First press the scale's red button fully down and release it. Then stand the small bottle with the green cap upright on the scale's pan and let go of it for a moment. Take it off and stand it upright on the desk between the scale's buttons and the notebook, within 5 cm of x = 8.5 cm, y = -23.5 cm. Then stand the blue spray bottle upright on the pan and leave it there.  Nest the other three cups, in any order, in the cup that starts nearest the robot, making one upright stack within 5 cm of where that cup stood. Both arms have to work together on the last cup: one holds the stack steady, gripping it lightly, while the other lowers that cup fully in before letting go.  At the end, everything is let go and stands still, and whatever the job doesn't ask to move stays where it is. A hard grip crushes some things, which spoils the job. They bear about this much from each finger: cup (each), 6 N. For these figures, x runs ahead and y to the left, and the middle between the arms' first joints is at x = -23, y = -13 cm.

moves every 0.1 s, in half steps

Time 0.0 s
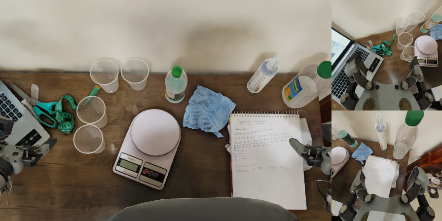C575 R589708291476557579596503528121e580696171 L421705292522556580596501473121e429690170

L524498504495506503460
L550496505491512507460
L586498505488522512460
L607504500483530518460
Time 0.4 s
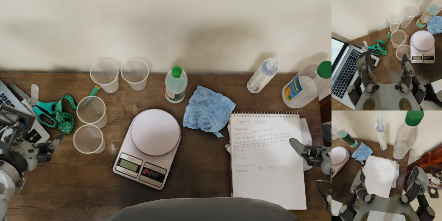C575 R589708291476557579596503528121e580696171 L430705292525562574594504465077e426691173

L604514493484532516460
L591518487485530516460
L583534474481532519460e431486540
L586540468477538521468e417480558
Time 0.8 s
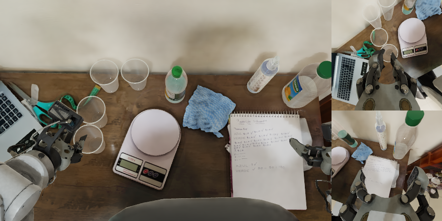C575 R589708291476557579596503528121e580696171 L450710289531574559583509445015e418691181

L579556457474542524485
L579558455476542523500
L578564451476540523500e467492572
L576566449476538523500e443472595
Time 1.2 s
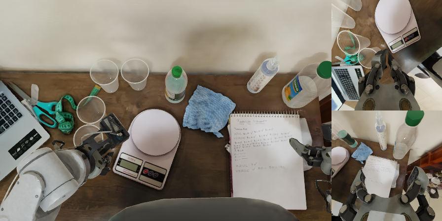C575 R589708291476557579596503528121e580696171 L468724278531590532560508420000e408689197

L566568449476538525500
L561566455478540523500
L549558469483530518500
L537550479488520512500e508488568
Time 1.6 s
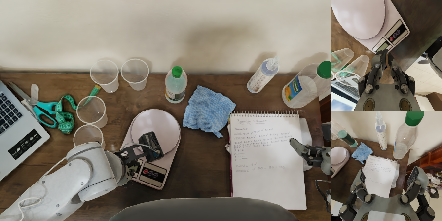C575 R589708291476557579596503528121e580696171 L479737269523597512539502408000e403684216

L530550490495510507500e510496542
L527552498
L514532498
L506510499
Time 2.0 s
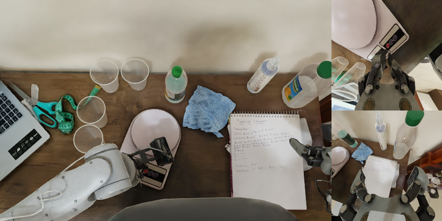C575 R589708291476557579596503528121e580696171 L483745268521597510536502407000e405684220

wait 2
L504502501
L508506503
L510508503e495488523
L506506503e488480529
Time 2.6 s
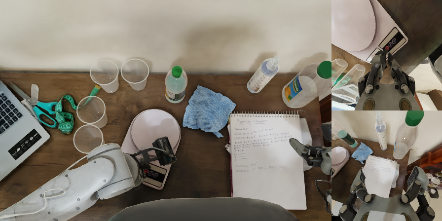C575 R589708291476557579596503528121e580696171 L485746268522597510536501407000e406683222

L499506504
L504508503
L508510501
L506506501e493484523
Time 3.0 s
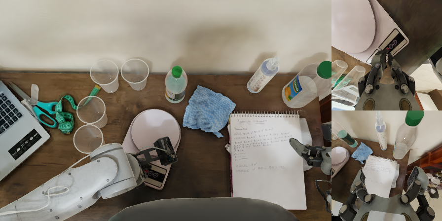C575 R589708291476557579596503528121e580696171 L486747268521597510536501407000e405682225

L504506503e490478529
L501506506
L506508503
L504506501
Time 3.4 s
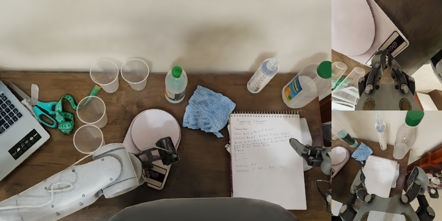C575 R589708291476557579596503528121e580696171 L487748269521597510536502407000e405680228

L502508502e493486517
L502510502e493484521
L497508504
L500508502
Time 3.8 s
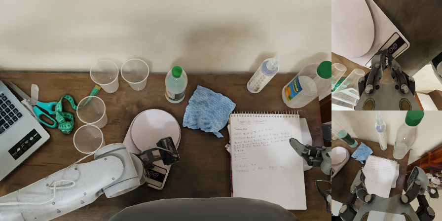C575 R589708291476557579596503528121e580696171 L487750269521597510536502407000e404678231

L500508500
L500508500e494490511
L500508500e494486513
L496508501
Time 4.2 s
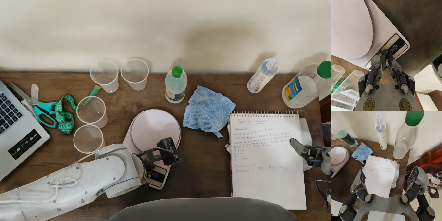C575 R589708291476557579596503528121e580696171 L488751269521597510536502407000e404677232

L498508502
L498508500
L500500500
hold
L498500500
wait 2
R473504506502498500479 L498470500
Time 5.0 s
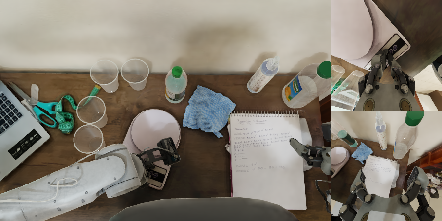C575 R589708291476557579596503528121e580696171 L488752269521597510536502407000e404677232

R445508514504494501479 L496438499
R404510522508490503487 L487416508502498498540
R381514527510490503500 L474412510502498498540
R366514529511486508500 L452420513509484493540e439440491
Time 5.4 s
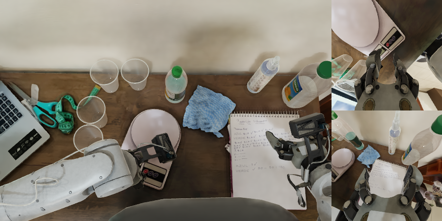C575 R570711296471552580594501533101e572697171 L484735269522597511539502408036e398671232

R364514528511484508500 L439426517516470488540e422430468
R366518529511486506500 L411436517518464490540
R364518530511486506500 L398438517518462488539
R364518528509486505500 L385446523518462488522
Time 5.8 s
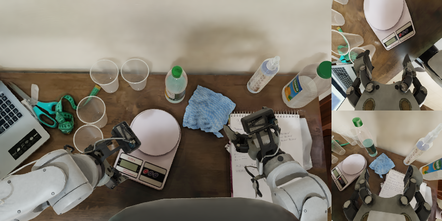C575 R544714302462545581591500542101e565698173 L467722274526592529562507422090e382653221

R366518529509486505500 L384450531518462490509
R373518536509486505500 L385462540517464492500
R381520541509486505500 L388470546515468492500
R415518544506492503500 L393478551516462490500
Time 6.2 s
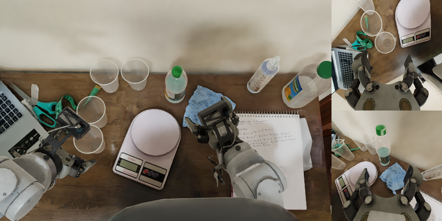C575 R521718310454538580587499550101e560700180 L445714283524585547581509442095e373630207

R445518542 L396484557518458488500
R476508527 L398490558518458488500
R488500510 L396494561518456488500
L401498566518460488500
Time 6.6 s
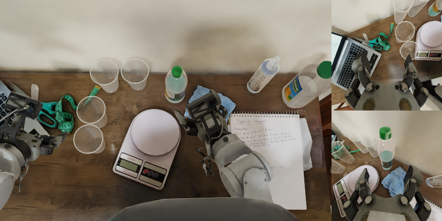C575 R516720314453538580586499551101e558701185 L425711296515575564595506470095e373620202

L405500567516462490500
L427500554511470492500
L452500539509480493500
L477500519505490497500
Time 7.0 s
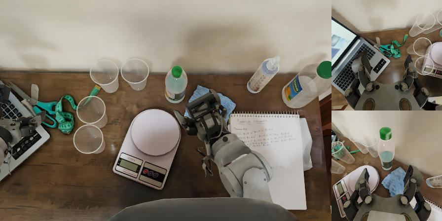C575 R516720314453538580586499551101e557702185 L412711306506569572599503489095e373622203

L493500505
hold
hold
R489510519
R476520537
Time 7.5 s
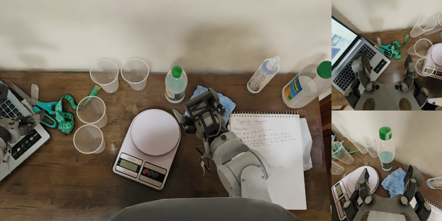C575 R514721316454538580586499550101e557702188 L411711306506569572599502490095e373622203

R466524552
R463524557
R468518552
R473512543
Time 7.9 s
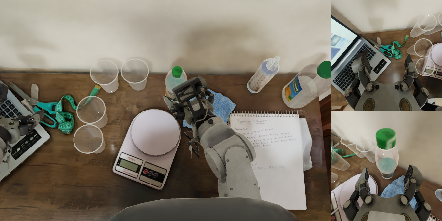C575 R508726326454538580586499551101e554702198 L411711306506569572599502490095e373622203

R479506535
R481504534
R489500521500500500460e507500523
R497498508500500500460e511502510
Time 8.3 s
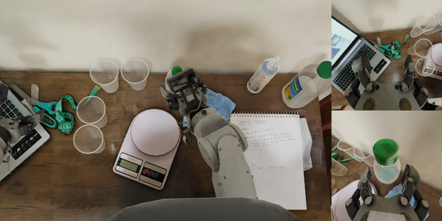C575 R505726332454538580586499550078e553702204 L411711306506569572599502490095e373622203

R500502498500498500462
R502504498500500500481
R502502498500500500486
R502502498500500500486
R502502498500500500486
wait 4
R499470496
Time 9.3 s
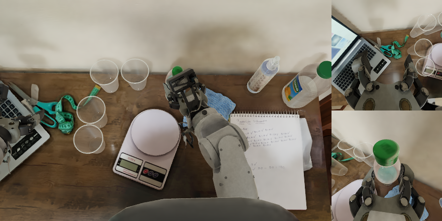C575 R505726332453537580586499551065e554702204 L411711306506569572599502490095e373622203

R497438493
R483420477504494503490
R471416463505488505490
R457446425502476502490
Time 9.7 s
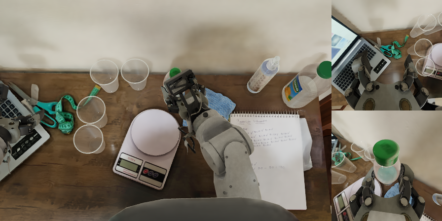C575 R502715324449540576583499556065e554702199 L411711306506569572599502490095e373622203

R446460399504468503490e534504450
R449480393502466502490e542504450
R454490400502466500490
R468502431502480500490
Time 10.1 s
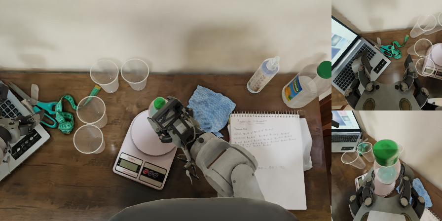C575 R493714304433539563568500573065e560703190 L411711306506569572599502490095e373622203

R476512454502492502490
R487506478
R493494493
R497486504
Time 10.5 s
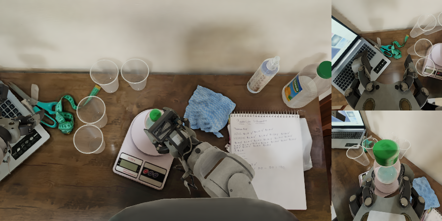C575 R491717299431540561566500575065e562702187 L411711306506569572599502490095e373622203

R497486506
R497486506
R497486506
R497488504
R498492502
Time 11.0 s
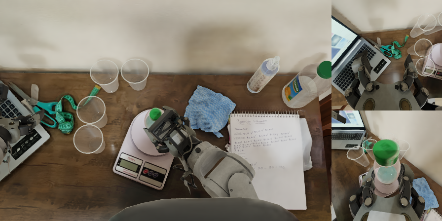C575 R491715299431539561566500575065e561702187 L411711306506569572599502490095e373622203

R498494502
hold
hold
hold
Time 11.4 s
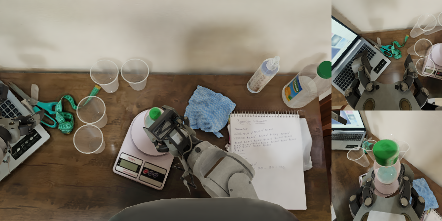C575 R491715300431538562567500575065e561702187 L411711306506569572599502490095e373622203

hold
R500506498
R500512498
R500516498
R500518498
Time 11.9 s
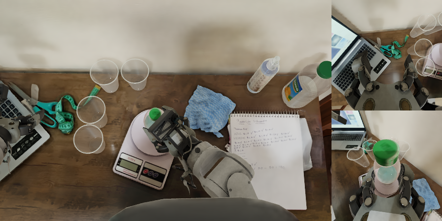C575 R490716300431538562567500575065e562702187 L411711306506569572599502490095e373622203

R500518498
R502516498
R502514498
R502510500500500498528
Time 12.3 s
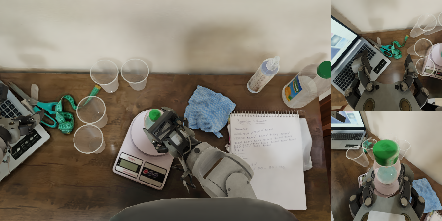C575 R490717300431537562566500575068e562702187 L411711306506569572599502490095e373622203

R502508500500500498528
R502508498500500498520
R502510498
R502510498
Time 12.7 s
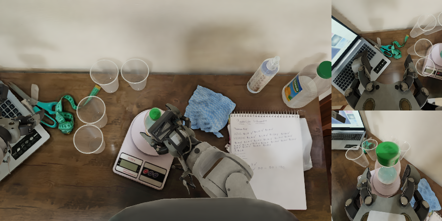C575 R490717300431537562567499575091e562702187 L411711306506569572599502490095e373622203

R502510498
R502506498
R502504498
hold
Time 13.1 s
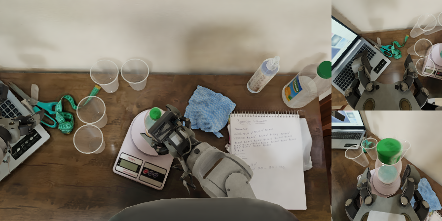C575 R490718299431538562566499575091e562702187 L411711306506569572599502490095e373622203

hold
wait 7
R500500500500500500460
R500500500500500500460
R500500500500500500472
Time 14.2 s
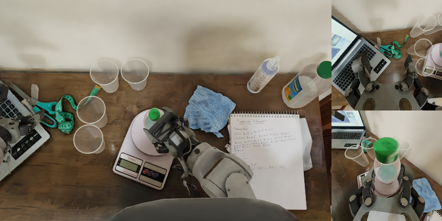C575 R490718299431538562566499575064e562702186 L411711306506569572599502490095e373622203

R500500500500500500486
R500500500500500500486
R500500500500500500486
R507480497
R513460492
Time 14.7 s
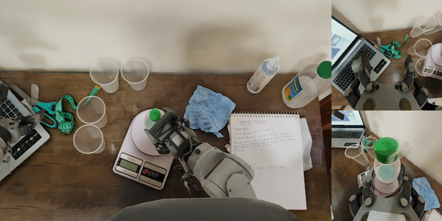C575 R492717299432539561566499575064e563702185 L411711306506569572599502490095e373622203

R546462476502496502490
R574476462502492502490
R604510451500492498490
R613522444502490500490
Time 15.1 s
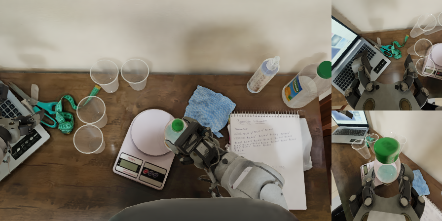C575 R504714292428538558562500578064e571700179 L411711306506569572599502490095e373622203

R616532442500490500490
R613534444500490498490
R583534460500494498490e589460471
R554538476e575466485
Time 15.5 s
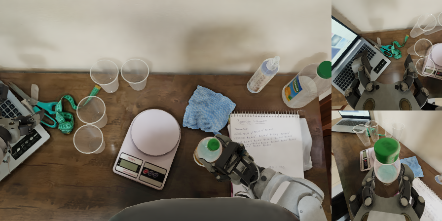C575 R525720281425538554558499582064e588693170 L411711306506569572599502490095e373622203

R522524485
R507506495
R500494502
R497492504
R497492504
R497492504
R498492502
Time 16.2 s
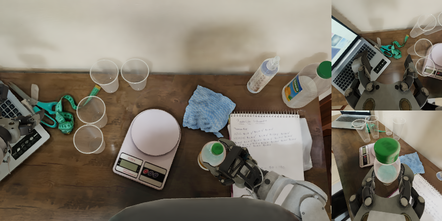C575 R528724279424539553557499582064e593691169 L411711306506569572599502490095e373622203

R498494502
hold
hold
hold
R500504500
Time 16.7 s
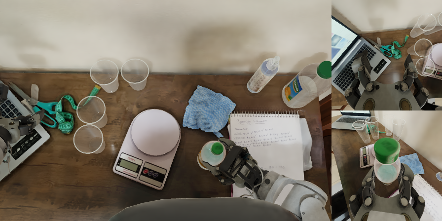C575 R528723280424538553557499582064e593691169 L411711306506569572599502490095e373622203

R500510500
R500514500e525494510
R498516498e531490511
R501516496
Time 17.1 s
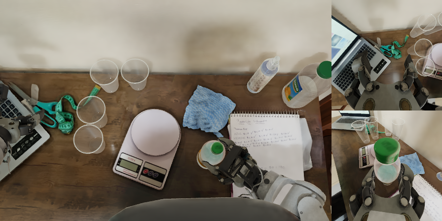C575 R528725280424538553557499582064e596690170 L411711306506569572599502490095e373622203

R501516496
R500510498
R500508498500498500537
R500504498500498500537e513496506
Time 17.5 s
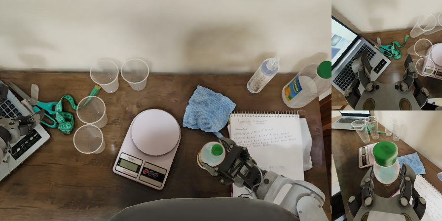C575 R528726280424537553557499582082e597690170 L411711306506569572599502490095e373622203

R500508498498498498527e511496506
R501510496498498498508
R501510496
R501508496
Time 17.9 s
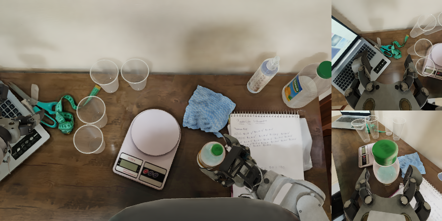C575 R528726280424537553557499582099e598689171 L411711306506569572599502490095e373622203

R500504498
hold
hold
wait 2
R527496484
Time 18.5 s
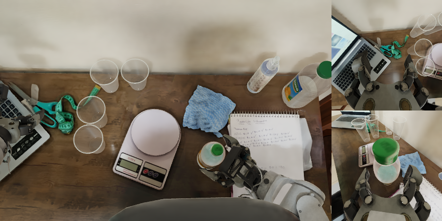C575 R528726279423537552556500583099e599688170 L411711306506569572599502490095e373622203

R551492467
R570490476498506498485
R572486490497510495485e538456475
R570480520495528495490e516474476
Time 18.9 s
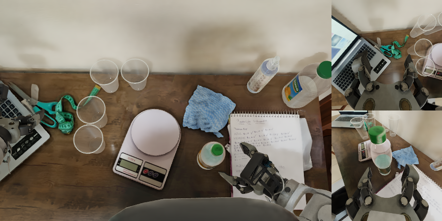C575 R539725276426538555559500580086e604682165 L411711306506569572599502490095e373622203

R569476543491542493500
R561468564489550494500
R561462582491552495500
R557456591493550495500
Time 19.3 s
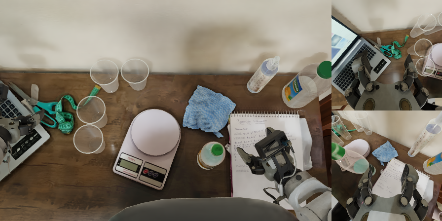C575 R556720290455550574586502551084e599686166 L411711306506569572599502490095e373622203

R555456593493550495500
R551456592492550497500
R549456592494550497500
R535466578496542497500
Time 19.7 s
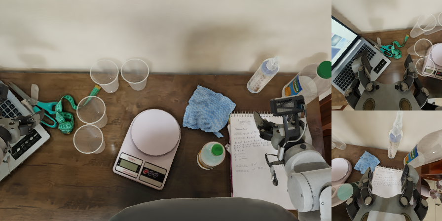C575 R568714308487557581599500516084e592696181 L411711306506569572599502490095e373622203

R521478566496530497500
R511496560498514500500
R507504562e481514560
R505506537e487508534
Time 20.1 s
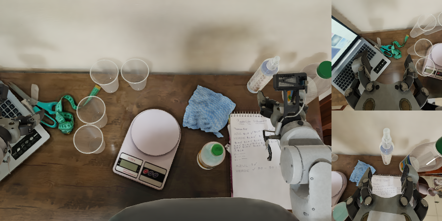C575 R571714319495558581600499507084e588700193 L411711306506569572599502490095e373622203

R502498514
hold
hold
hold
R496520528
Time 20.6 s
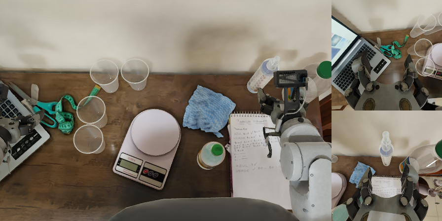C575 R571714320495558581600500507084e587700195 L411711306506569572599502490095e373622203

R494540554
R493540564
R495530562
R496516556
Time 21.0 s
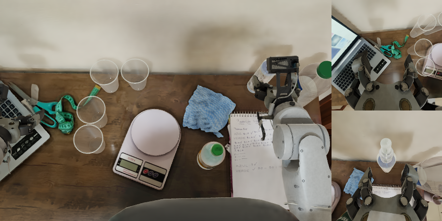C575 R570722333495558581600500507084e585701204 L411711306506569572599502490095e373622203

R497510550
R498502530500502500460
R499500510500502500460
R498500500500500500464
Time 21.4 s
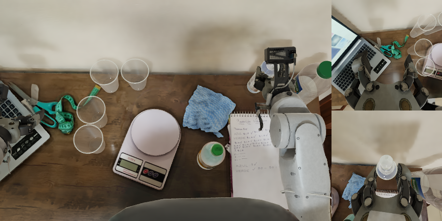C575 R570722338495558582600500506051e583700210 L411711306506569572599502490095e373622203

R500500500500500500483
R500500500500500500487
R500502500500500500487
R500502500500500500487
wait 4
R496472497
R494442497
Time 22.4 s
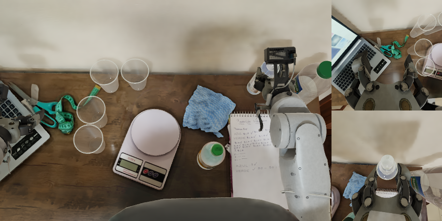C575 R569721337495559580600500506049e583700210 L411711306506569572599502490095e373622203

R475422492502494500490
R457418488506488499490
R424444468504476501490
R398466454504466501490
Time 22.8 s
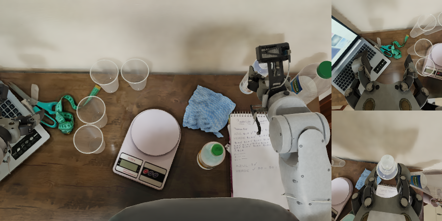C575 R558709332485558580598500518049e584700210 L411711306506569572599502490095e373622203

R385484447502464500490
R381490442500464500490
R377490441502462500490
R377490441502462500490
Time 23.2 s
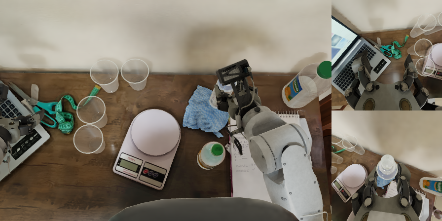C575 R537709322468559574592499540049e584701207 L411711306506569572599502490095e373622203

R377490441502464502490
R377488441502464502490e472506498
R375488441502464502490e469506504
R375488443502464502490
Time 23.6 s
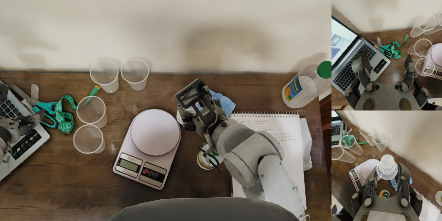C575 R512709309450559563578500562049e580702206 L411711306506569572599502490095e373622203

R392490450502464500490
R407494458502466502490
R435506472502480502490
R454514481502492502490
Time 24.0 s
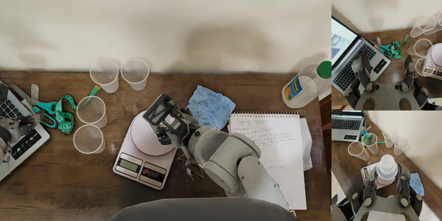C575 R493709300437558551563500578049e577702209 L411711306506569572599502490095e373622203

R477508491
R490500497
R500492502
R500492502
R500492502
R500492502
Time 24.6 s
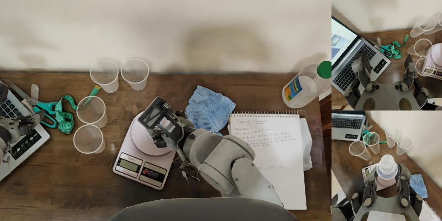C575 R491711299436558550562500579049e576702208 L411711306506569572599502490095e373622203

R500492502
R500494502
hold
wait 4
R500506500
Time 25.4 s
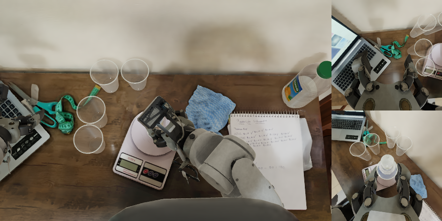C575 R491710299436557551562500579049e576702208 L411711306506569572599502490095e373622203

R500512500
R502516498
R502518498
R502518498
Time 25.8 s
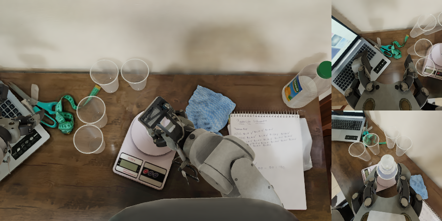C575 R491712299436557551562500578049e576702208 L411711306506569572599502490095e373622203

R500516498
R501514496
R501510496498500498536
R501508496498500498536
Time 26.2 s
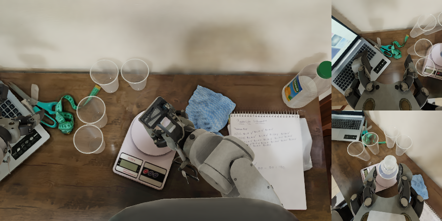C575 R491713300436557551563500578066e576702207 L411711306506569572599502490095e373622203

R501508496498500498527
R499508496498500498508
R499508496
R499508496
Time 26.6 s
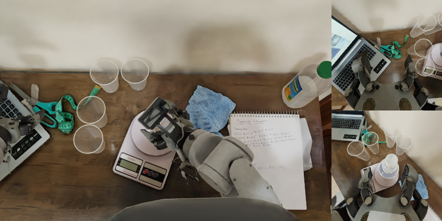C575 R491713299436558551563500578083e576702207 L411711306506569572599502490095e373622203

R500506498
R500504498
hold
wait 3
R521486483
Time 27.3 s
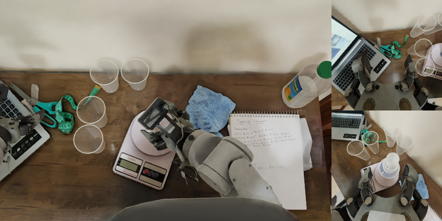C575 R491713298437558551562500578083e576702207 L411711306506569572599502490095e373622203

R539472467
R546442462502500500510
R542422464500502500510
R506398485500504500506
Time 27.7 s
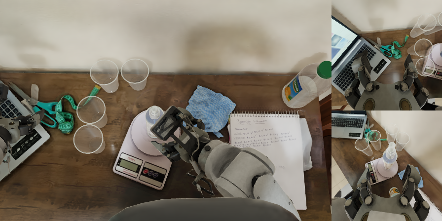C575 R499702291438560550563501577092e579701206 L411711306506569572599502490095e373622203

R473386506500506500500
R440372521504506503500
R427372528504506501500
R415410530502506500500e481440653
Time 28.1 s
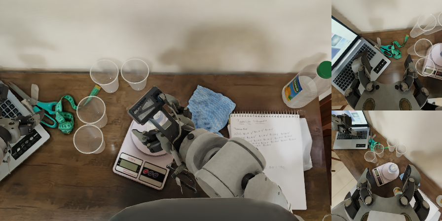C575 R488681294441561553568503573093e568698226 L411711306506569572599502490095e373622203

R419448539505506495500
R416506536499512494500
R412540535495518493500
R411578525493516493500e442488512
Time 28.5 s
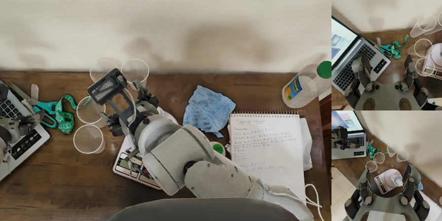C575 R471684302450564558576501565093e560690239 L411711306506569572599502490095e373622203

R418594524495514495500e447492500
R427608526493514493500
R428612522491516493500
R430608522493516495500
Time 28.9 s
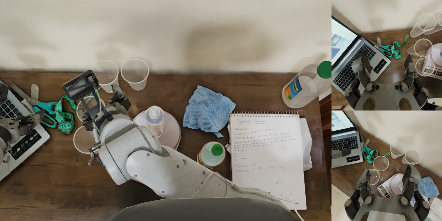C575 R457705308460569561583500555093e548689238 L411711306506569572599502490095e373622203

R432604522493514495500
R450580521495508495500
R463558519
R480528513e486488510
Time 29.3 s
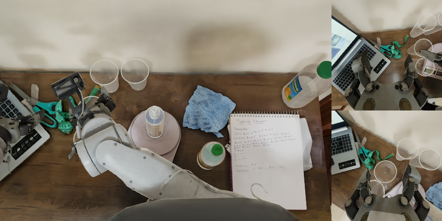C575 R448720312464571561586499551093e538687236 L411711306506569572599502490095e373622203

R495506505e500492512
R499494504
hold
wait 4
R498514500
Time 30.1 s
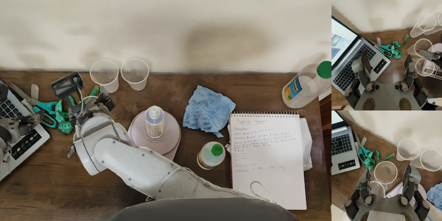C575 R447721313464571561586500551093e538686237 L411711306506569572599502490095e373622203

R494530499
R495546495
R493546493
R495536493e504500503
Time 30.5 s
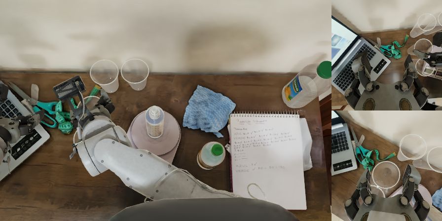C575 R446728313464571561586500551093e537686236 L411711306506569572599502490095e373622203

R499526496e507498509
R504512503
R504510503
R500506500500500500491
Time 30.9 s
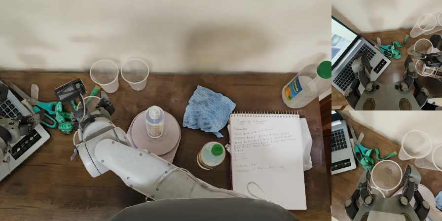C575 R446730313464571561586500551093e538686236 L411711306506569572599502490095e373622203

R500504498500500500491
R500502498500500500494
hold
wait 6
R500472500
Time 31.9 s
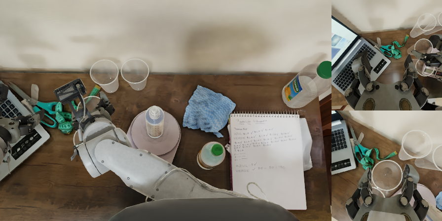C575 R446730312464571560586500551086e538686237 L411711306506569572599502490095e373622203

R500442500
R497394504
R500368502
R512376486504496503500 L524506514500504500500
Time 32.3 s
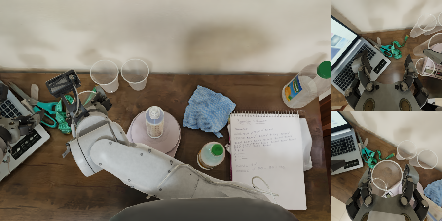C575 R447712311464572559586500551086e541684241 L412711307506569572599503489095e373624204

R527396470504492503500 L551510526500506500500
R553434439502486502500 L587514543500510498500
R573454420504482501500 L607518556500512498500
R590484412502482500500 L618518562502514498500
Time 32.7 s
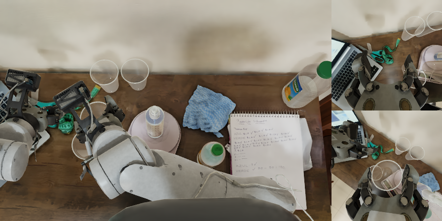C575 R458699297458571556580501559086e554686243 L429715315511569571598503482095e376640213

R597500415502482500500 L618518562502514498500
R607516421500480500500 L615522559500514498500
R612524426500478500500 L609524559500514498500
R616528438500482498500e649500449 L578528550500508498500e553566548
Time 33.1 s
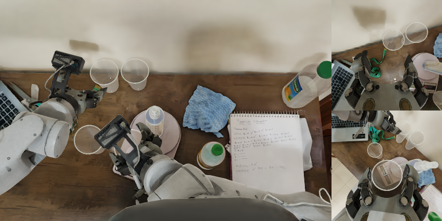C575 R479702280449571549570501571086e579692235 L451719327518569570596503473095e385657226

R615532446500484498500e650484441 L547530539e546552533
R592528463502486498500 L519520519
R571524474500492498500 L505508505
R538512489
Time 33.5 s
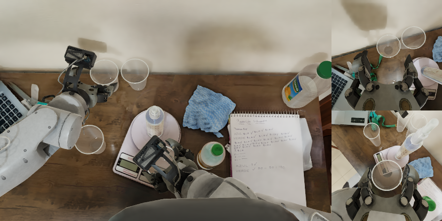C575 R495707273446571544564501577086e600689226 L455723331519569570596502472095e390663229

R514502498
R502496502
R500494502
R500496502
R500496502
R500496502
hold
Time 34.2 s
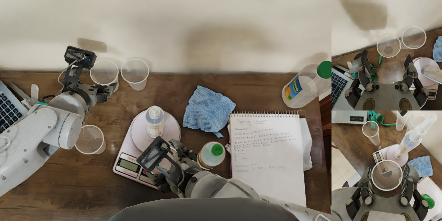C575 R496707273446571544564501577086e601689225 L455723331518569570596502472095e390663229

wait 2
L504520503
L507542505
L511546510
L510538514
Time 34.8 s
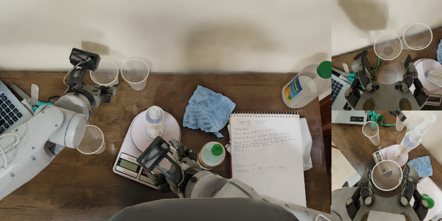C575 R496707273446571545564500577086e601689225 L456730333518569570596502472095e393666231

L512520530
L512508540
L512500544
L510500540
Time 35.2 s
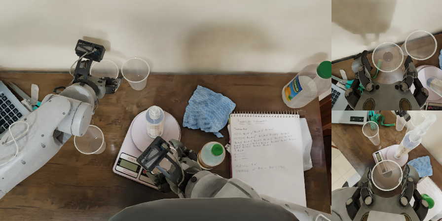C575 R496707273446571545564500577086e601689225 L459731339519569570596502472095e397669235

L506500525
L504498515
L501500506500500500490
L502500502500500500490
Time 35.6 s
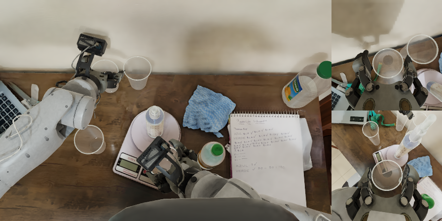C575 R496707273446571545564500577086e601689225 L460731343519569570596502472092e400669238

L500502500500500500494
hold
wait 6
L500468498
L500438498
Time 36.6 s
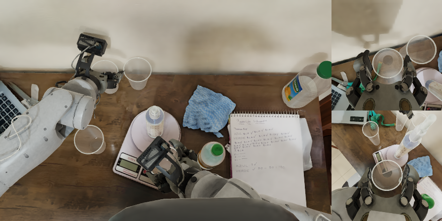C575 R496707273446571545564500577086e601689225 L460729342519570569596502472088e398667238

L500392502
L498366500
L497380481504506499500
L494408461504510499500e462474472
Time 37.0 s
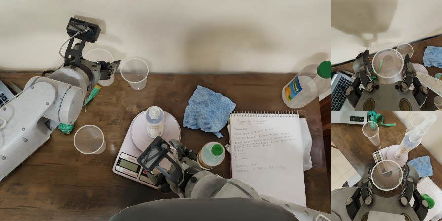C575 R496707273446571545564500577086e601689225 L460707339521569570595502470088e392659236

L486448417500522500500e447472437
L484466388500530500500
L477484369500532502500
L478488365502534502500
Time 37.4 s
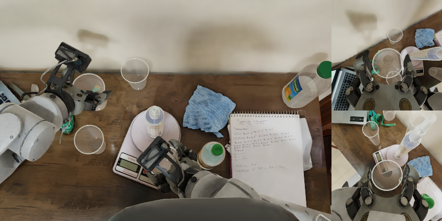C575 R496707273446571545564500577086e601689225 L457700316536568564586502449088e380649221

L478494375500532502500
L481498386498530502500
L484506417500518502500
L486514441499508504500
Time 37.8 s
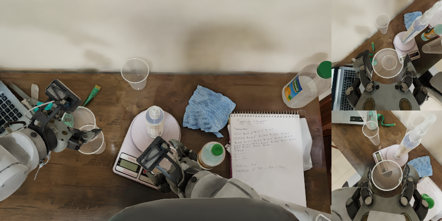C575 R496707273446571545564500577086e601689225 L454700297546568557576502435088e373630207

L495510467
L498504490
hold
hold
L502524498
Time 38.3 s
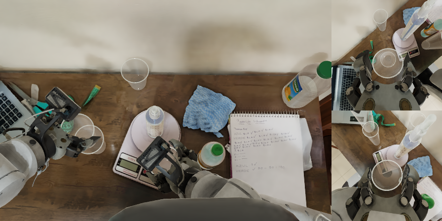C575 R496707273446571545564500577086e601689225 L454701294546569556575503434088e373628206

L505550497
L503574494
L503584496
L500576498
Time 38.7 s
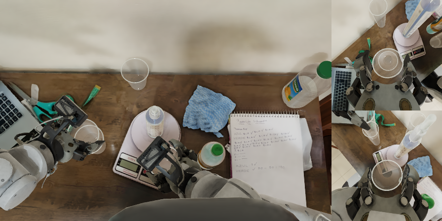C575 R496707273446571545564500577086e601689225 L454715294546569556575503434088e374636208

L500562498
L500532500
L502510498
hold
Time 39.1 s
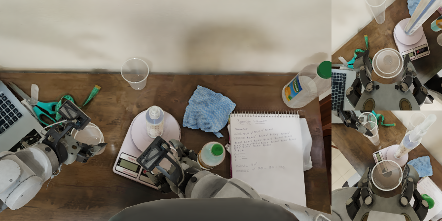C575 R496707273446571545564500577086e601689225 L454721294546569556575503434088e374640209

hold
hold
L500502500
L500506500
L500508500
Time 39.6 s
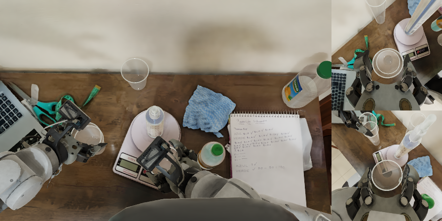C575 R496707273446571545564500577086e601689225 L454722294546569556575503434088e374641209

L500508500
L500508500
L500508500
L500510498
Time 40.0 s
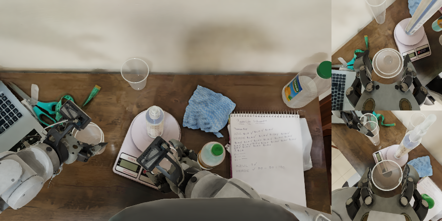C575 R496707273446571545564500577086e601689225 L454723294546568556575503434088e375642209

L500500500
L500500500
hold
hold
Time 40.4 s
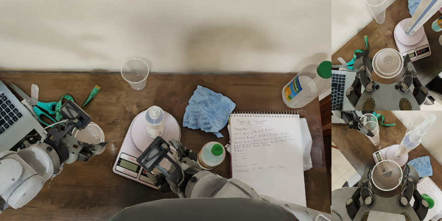C575 R496707273446571545564500577086e601689225 L455723294546569556575503434088e375642209

L500500500502500500508
L500500500502500500508
L500502500500500500505
hold
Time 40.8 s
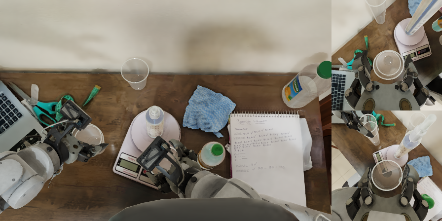C575 R496707273446571545564500577086e601689225 L455723294546569556575503434095e375641209

hold
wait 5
L496474497
L493448493
L502444516504492501500
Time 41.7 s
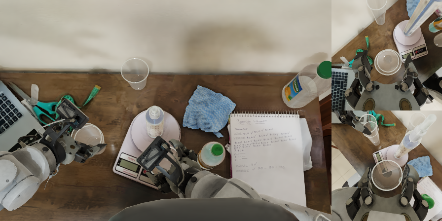C575 R496707273446571545564500577086e601689225 L454719293546569556575502434095e374638208

L515456539504484499500
L544476571505476495500
L560490598509468495500
L575498608509466493500
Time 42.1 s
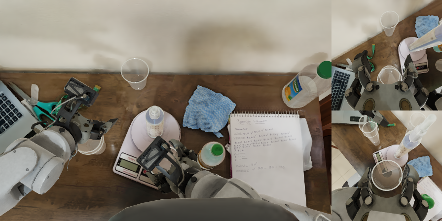C575 R496707273446571545564500577086e601689225 L461714310533566568588505453095e381654217

L577502610507466493500
L574504614507466493500e607608583
L574504614507466495500e620590580
L561508594505468495500
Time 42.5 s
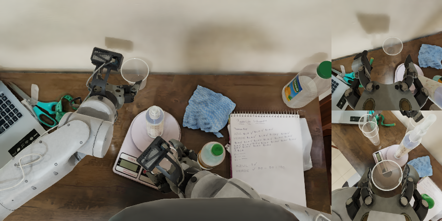C575 R496707273446571545564500577086e601689225 L474716333516561577597504477095e401674233

L549508576507474495500
L534518560502486498500
L525524550
L510512530e532516505
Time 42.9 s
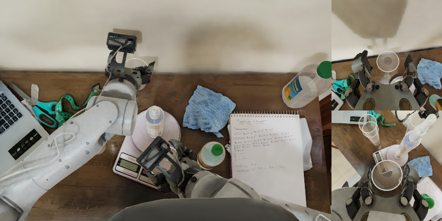C575 R496707273446571545564500577086e601689225 L480719343510560580599503485095e414678240

L503502509e515514494
hold
hold
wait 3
L498518502
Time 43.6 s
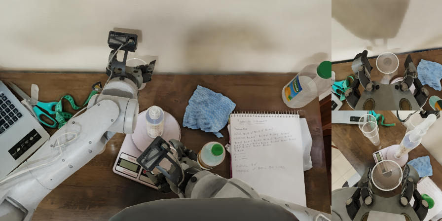C575 R496707273446571545564500577086e601689225 L481719344510560580599503485095e416680240

L498534502
L498544498
L500544498
L500536498e517520482
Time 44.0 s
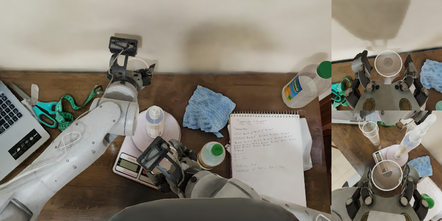C575 R496707273446571545564500577086e601689225 L480727345510559580599503485095e418682238

L502526498e515516484
L502516498
L500508500
L500502502502500498490
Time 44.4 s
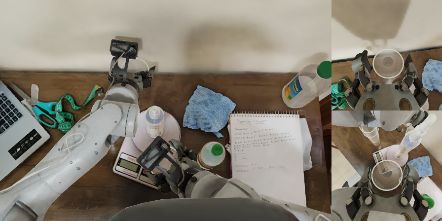C575 R496707273446571545564500577086e601689225 L480730345510560580599503486093e419684236

L500500500502500498490
L502502498500500500494
hold
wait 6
L500468500
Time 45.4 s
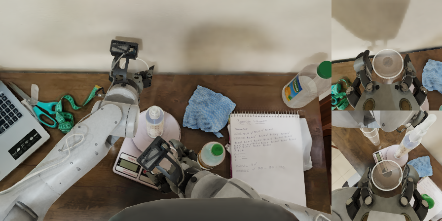C575 R496707273446571545564500577086e601689225 L480730344510560580599503486087e419684237

L500436500
L497388504
L496364501
L492378489504504499500e473480506
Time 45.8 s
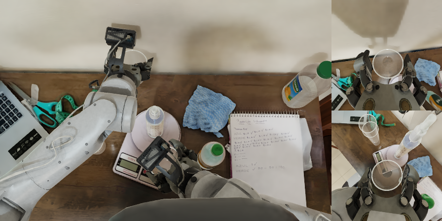C575 R496707273446571545564500577086e601689225 L480710343510561579599503485087e413679239

L488404474504510499500e471492488
L475432440502522498500
L464440418502534498500
L448454397502538500500
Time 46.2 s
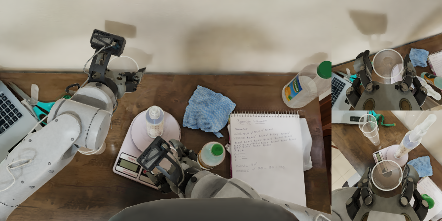C575 R496707273446571545564500577086e601689225 L476696329527560575594501466087e400674230

L441460390504538501500
L434472387502538502500
L426478388502538502500
L428488402502538502500e417354389
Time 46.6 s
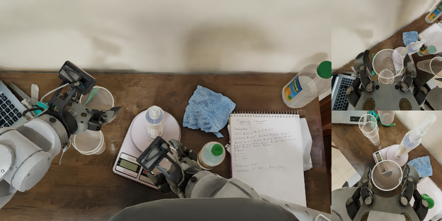C575 R496707273446571545564500577086e601689225 L464690306549558565580501440087e380656208

L432498411499538504500e447358405
L447508436499522504500
L462514446498514502500e505502424
L478512468498506502500e509522451
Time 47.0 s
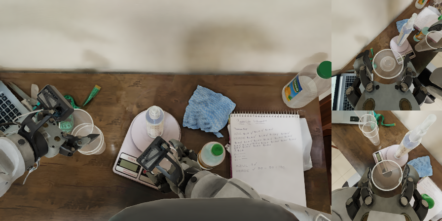C575 R496707273446571545564500577086e601689225 L455692294557560557570502428087e375644194

L491502493
L502496500
hold
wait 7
L500526498
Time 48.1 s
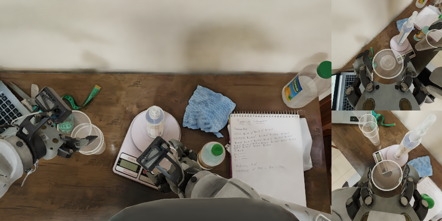C575 R496707273446571545564500577086e601689225 L455692294557559557570503428087e376645192

L498552498
L499580496
L499588496
L499580494e507530505
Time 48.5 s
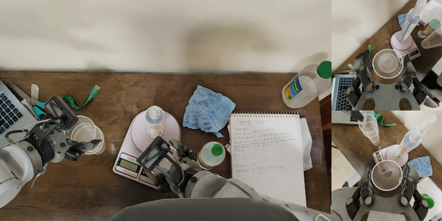C575 R496707273446571545564500577086e601689225 L455707294556559557570503428087e376646194

L499564496e513542496
L502532498
L502512498
hold
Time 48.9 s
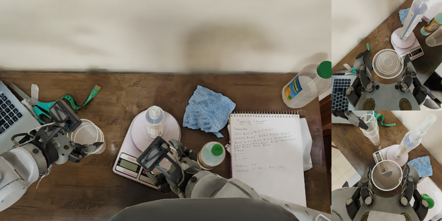C575 R496707273446571545564500577086e601689225 L455712294556560557570503428087e377650194

hold
hold
L500506498
L500508500
L500508500
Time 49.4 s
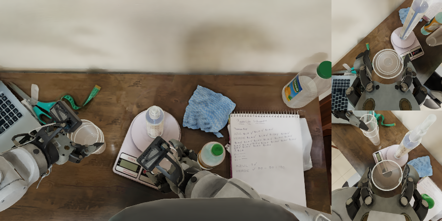C575 R496707273446571545564500577086e601689225 L455713293556560557570502428087e377651194

L500508500
L500508498
L500508498
L500508498
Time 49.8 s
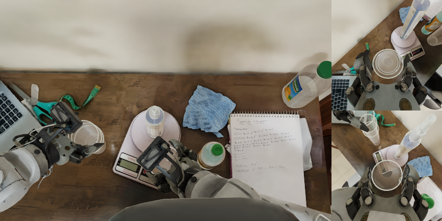C575 R496707273446571545564500577086e601689225 L455715293556560557570503428087e378652194

L502508500
L502506500
L500508500
L500508498
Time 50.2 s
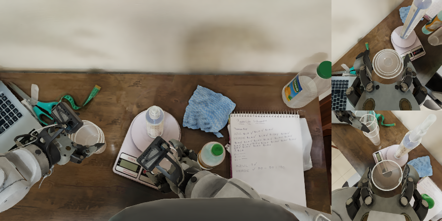C575 R496707273446571545564500577086e601689225 L455716294557559557570503428087e378653194

L500508498
L500500500
hold
hold
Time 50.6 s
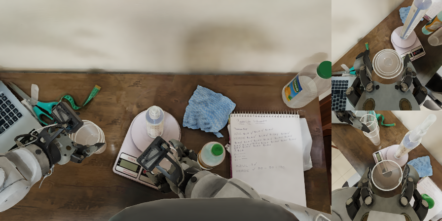C575 R496707273446571545564500577086e601689225 L455716294557559557570502428087e378653194

hold
L500502500500500500508
L500502500502500500508
L500500500502500500506
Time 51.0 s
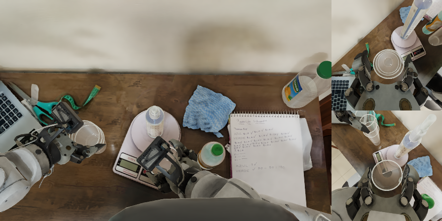C575 R496707273446571545564500577086e601689225 L455716294557559557570503428094e378653194

hold
hold
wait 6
L477496478
L456490455
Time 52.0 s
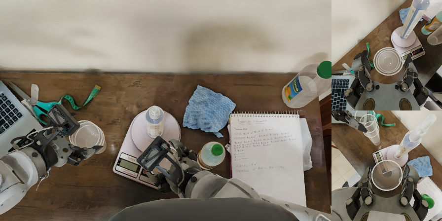C575 R496707273446571545564500577086e601689225 L452714292557558559570503429095e377650192

L460512456508500489509
L477532466516500474509
L481564477525496457505
L488580486534496446500
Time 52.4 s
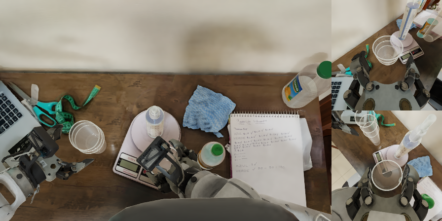C575 R496707273446571545564500577086e601689225 L448720286568531566570500428103e381653183

L486582484532494448500
L480570483529494454500
L487566492516496474500
L497568504503498492500
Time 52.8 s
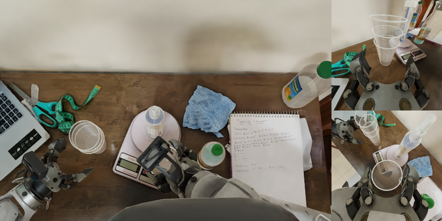C575 R496707273446571545564500577086e601689225 L446732283571502571571493430103e392673183

L503532509
L501510504
hold
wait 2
L514504512
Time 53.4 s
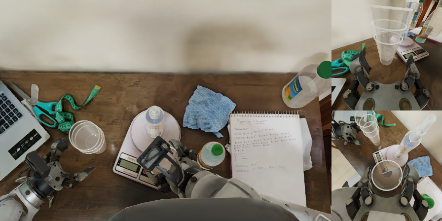C575 R496707273446571545564500577086e601689225 L446736284571501571571493430103e395677185

L526508526
L534508531
L534508531
L527506524500500500480
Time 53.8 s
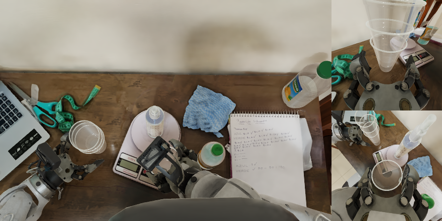C575 R496707273446571545564500577086e601689225 L452738290571501571571493429100e398680188

L519506519500500500480
L510506512498500502488
L505504505
L502500502500500500485
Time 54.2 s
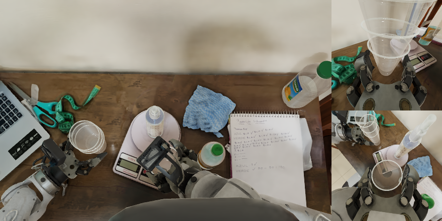C575 R496707273446571545564500577086e601689225 L454738292571501571571493429081e399682190

L500500502500500500485
L500500500500500500491
hold
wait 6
R479482505500490500500
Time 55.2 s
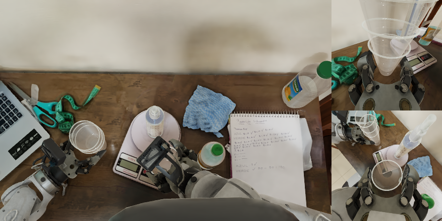C575 R495707272445572543563501578086e600688226 L454738292571501571571493429071e399682190

R458462512500480500500
R429434528502468502500
R410420533502458502500
R407420539504458503500e430454605
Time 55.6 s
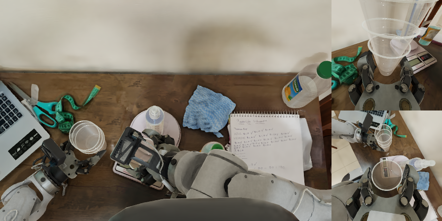C575 R481696275436572527540502592086e588686240 L454738292571501571571493429071e399682190

R410432537504462503500e435442596
R399446540504462501500
R381454539502460500500
R382470535502460500500
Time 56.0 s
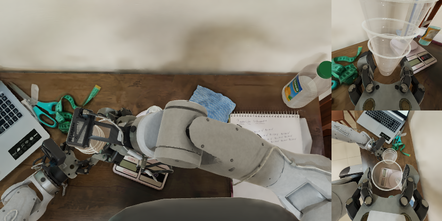C575 R460686282430571508512500599086e572675255 L454738292571501571571493429071e399682190

R388484532502460500500e408432551
R418500524500474500500e432444534
R444508522500488498500
R473508508
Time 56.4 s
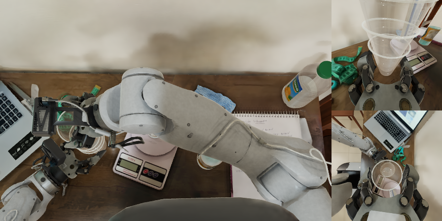C575 R446686287430571496495500600086e559666262 L454738292571501571571493429071e399682190

R490502501
hold
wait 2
R498524502
R496548501
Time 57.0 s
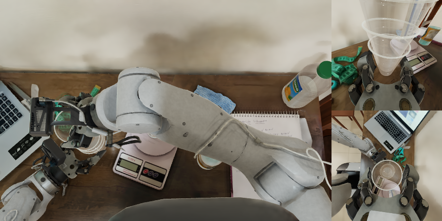C575 R444688287429571496494500600086e558667261 L454738292571501571571493429071e399682190

R500576500
R502586500
R504578501
R504564499
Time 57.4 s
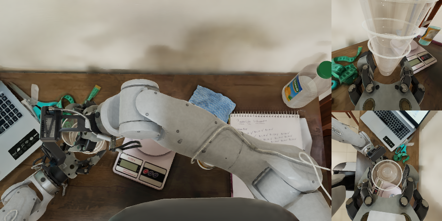C575 R444702287429571496494500600086e559671258 L454738292571501571571493429071e399682190

R504534501
R504514501
hold
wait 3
R502506500
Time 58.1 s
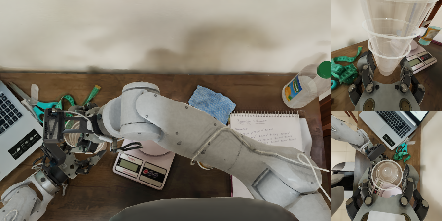C575 R444705287430571496494500600086e559673258 L454738292571501571570493429071e399682190

R502508500
R502510500
R500510500
R500510500
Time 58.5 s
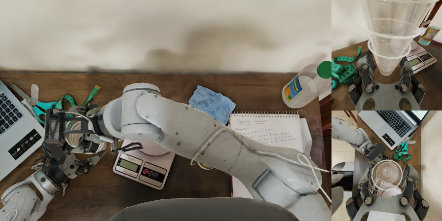C575 R444707287430571496494500600086e560673257 L454738292571501571570493429071e399682190

R500508500
R500508500
R500508498
R502510498
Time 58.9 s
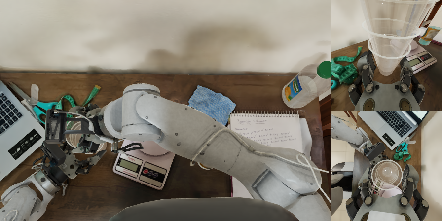C575 R444707287429571496494500600086e560673257 L454738292571501571570493429071e399682190

R500500500
hold
hold
hold
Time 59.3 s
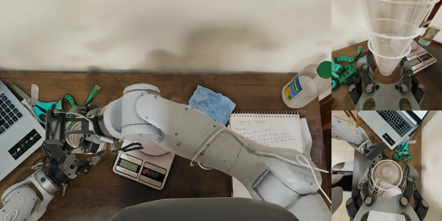C575 R444708287430571496494500600086e560673257 L454738292571501571570493429071e399682190

hold
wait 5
R500502500500500502508
R500502500500500502508
R500502500500500500505
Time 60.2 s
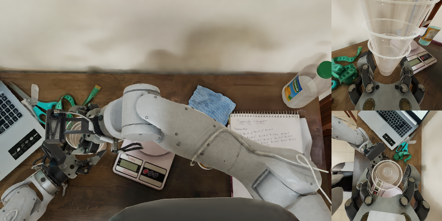C575 R444708287429571496494500600093e560673257 L454738292571501571570493429071e399682190

hold
hold
hold
R516470500 L500500500500500500533
R532440501 L500500500500500500533
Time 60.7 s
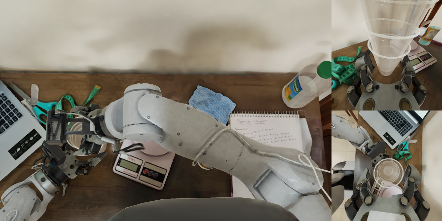C575 R446705286430571495494501600093e562673257 L454738292571501571570493429091e399682190

R570420508 L500500500500500500521
R604420509
R601444513 L484498484
R581464514 L468494469
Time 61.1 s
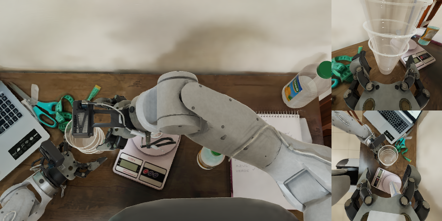C575 R463692287430571495494501600093e575671258 L452738290571501571570493429103e398680188

R544484506 L456488457
R516494504 L454480455
L450466452
L451454450
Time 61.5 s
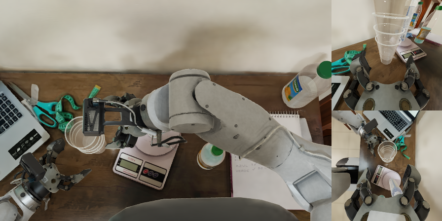C575 R467691288430571496494500600093e578670258 L443732281571501571571493430103e392672183

L463454460
Re511486508 L476460470
Re511486508 L488476484
L497492493
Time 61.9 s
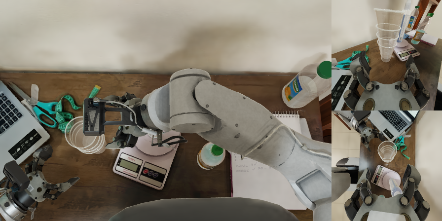C575 R467691288430571496494500600093e579669259 L438726276571502571570493429103e387664179

hold
hold
hold
hold
hold
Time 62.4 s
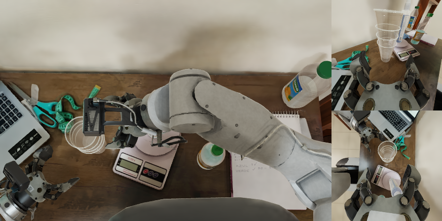C575 R467691288430571496494500600093e579669259 L438726276571501571570493429103e387664179

hold
hold
hold
hold
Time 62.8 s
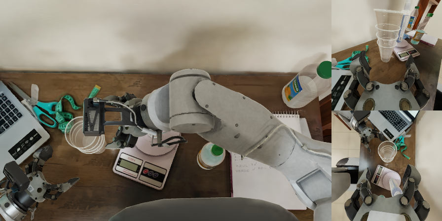C575 R467691288430571496494500600093e580669259 L438726276571501571570493429103e387664179

hold
hold
hold
hold
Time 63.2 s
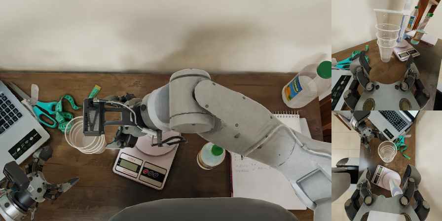C575 R467691288430571496494500600093e580669259 L438726276571501571570493429103e387664179

hold
hold
hold
hold
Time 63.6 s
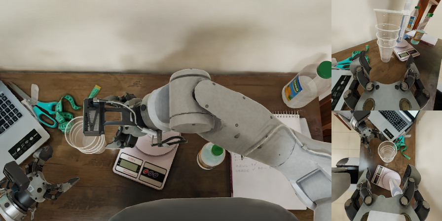C575 R467691288430571496494500600093e580669259 L438726276571501571570493429103e387664179

done
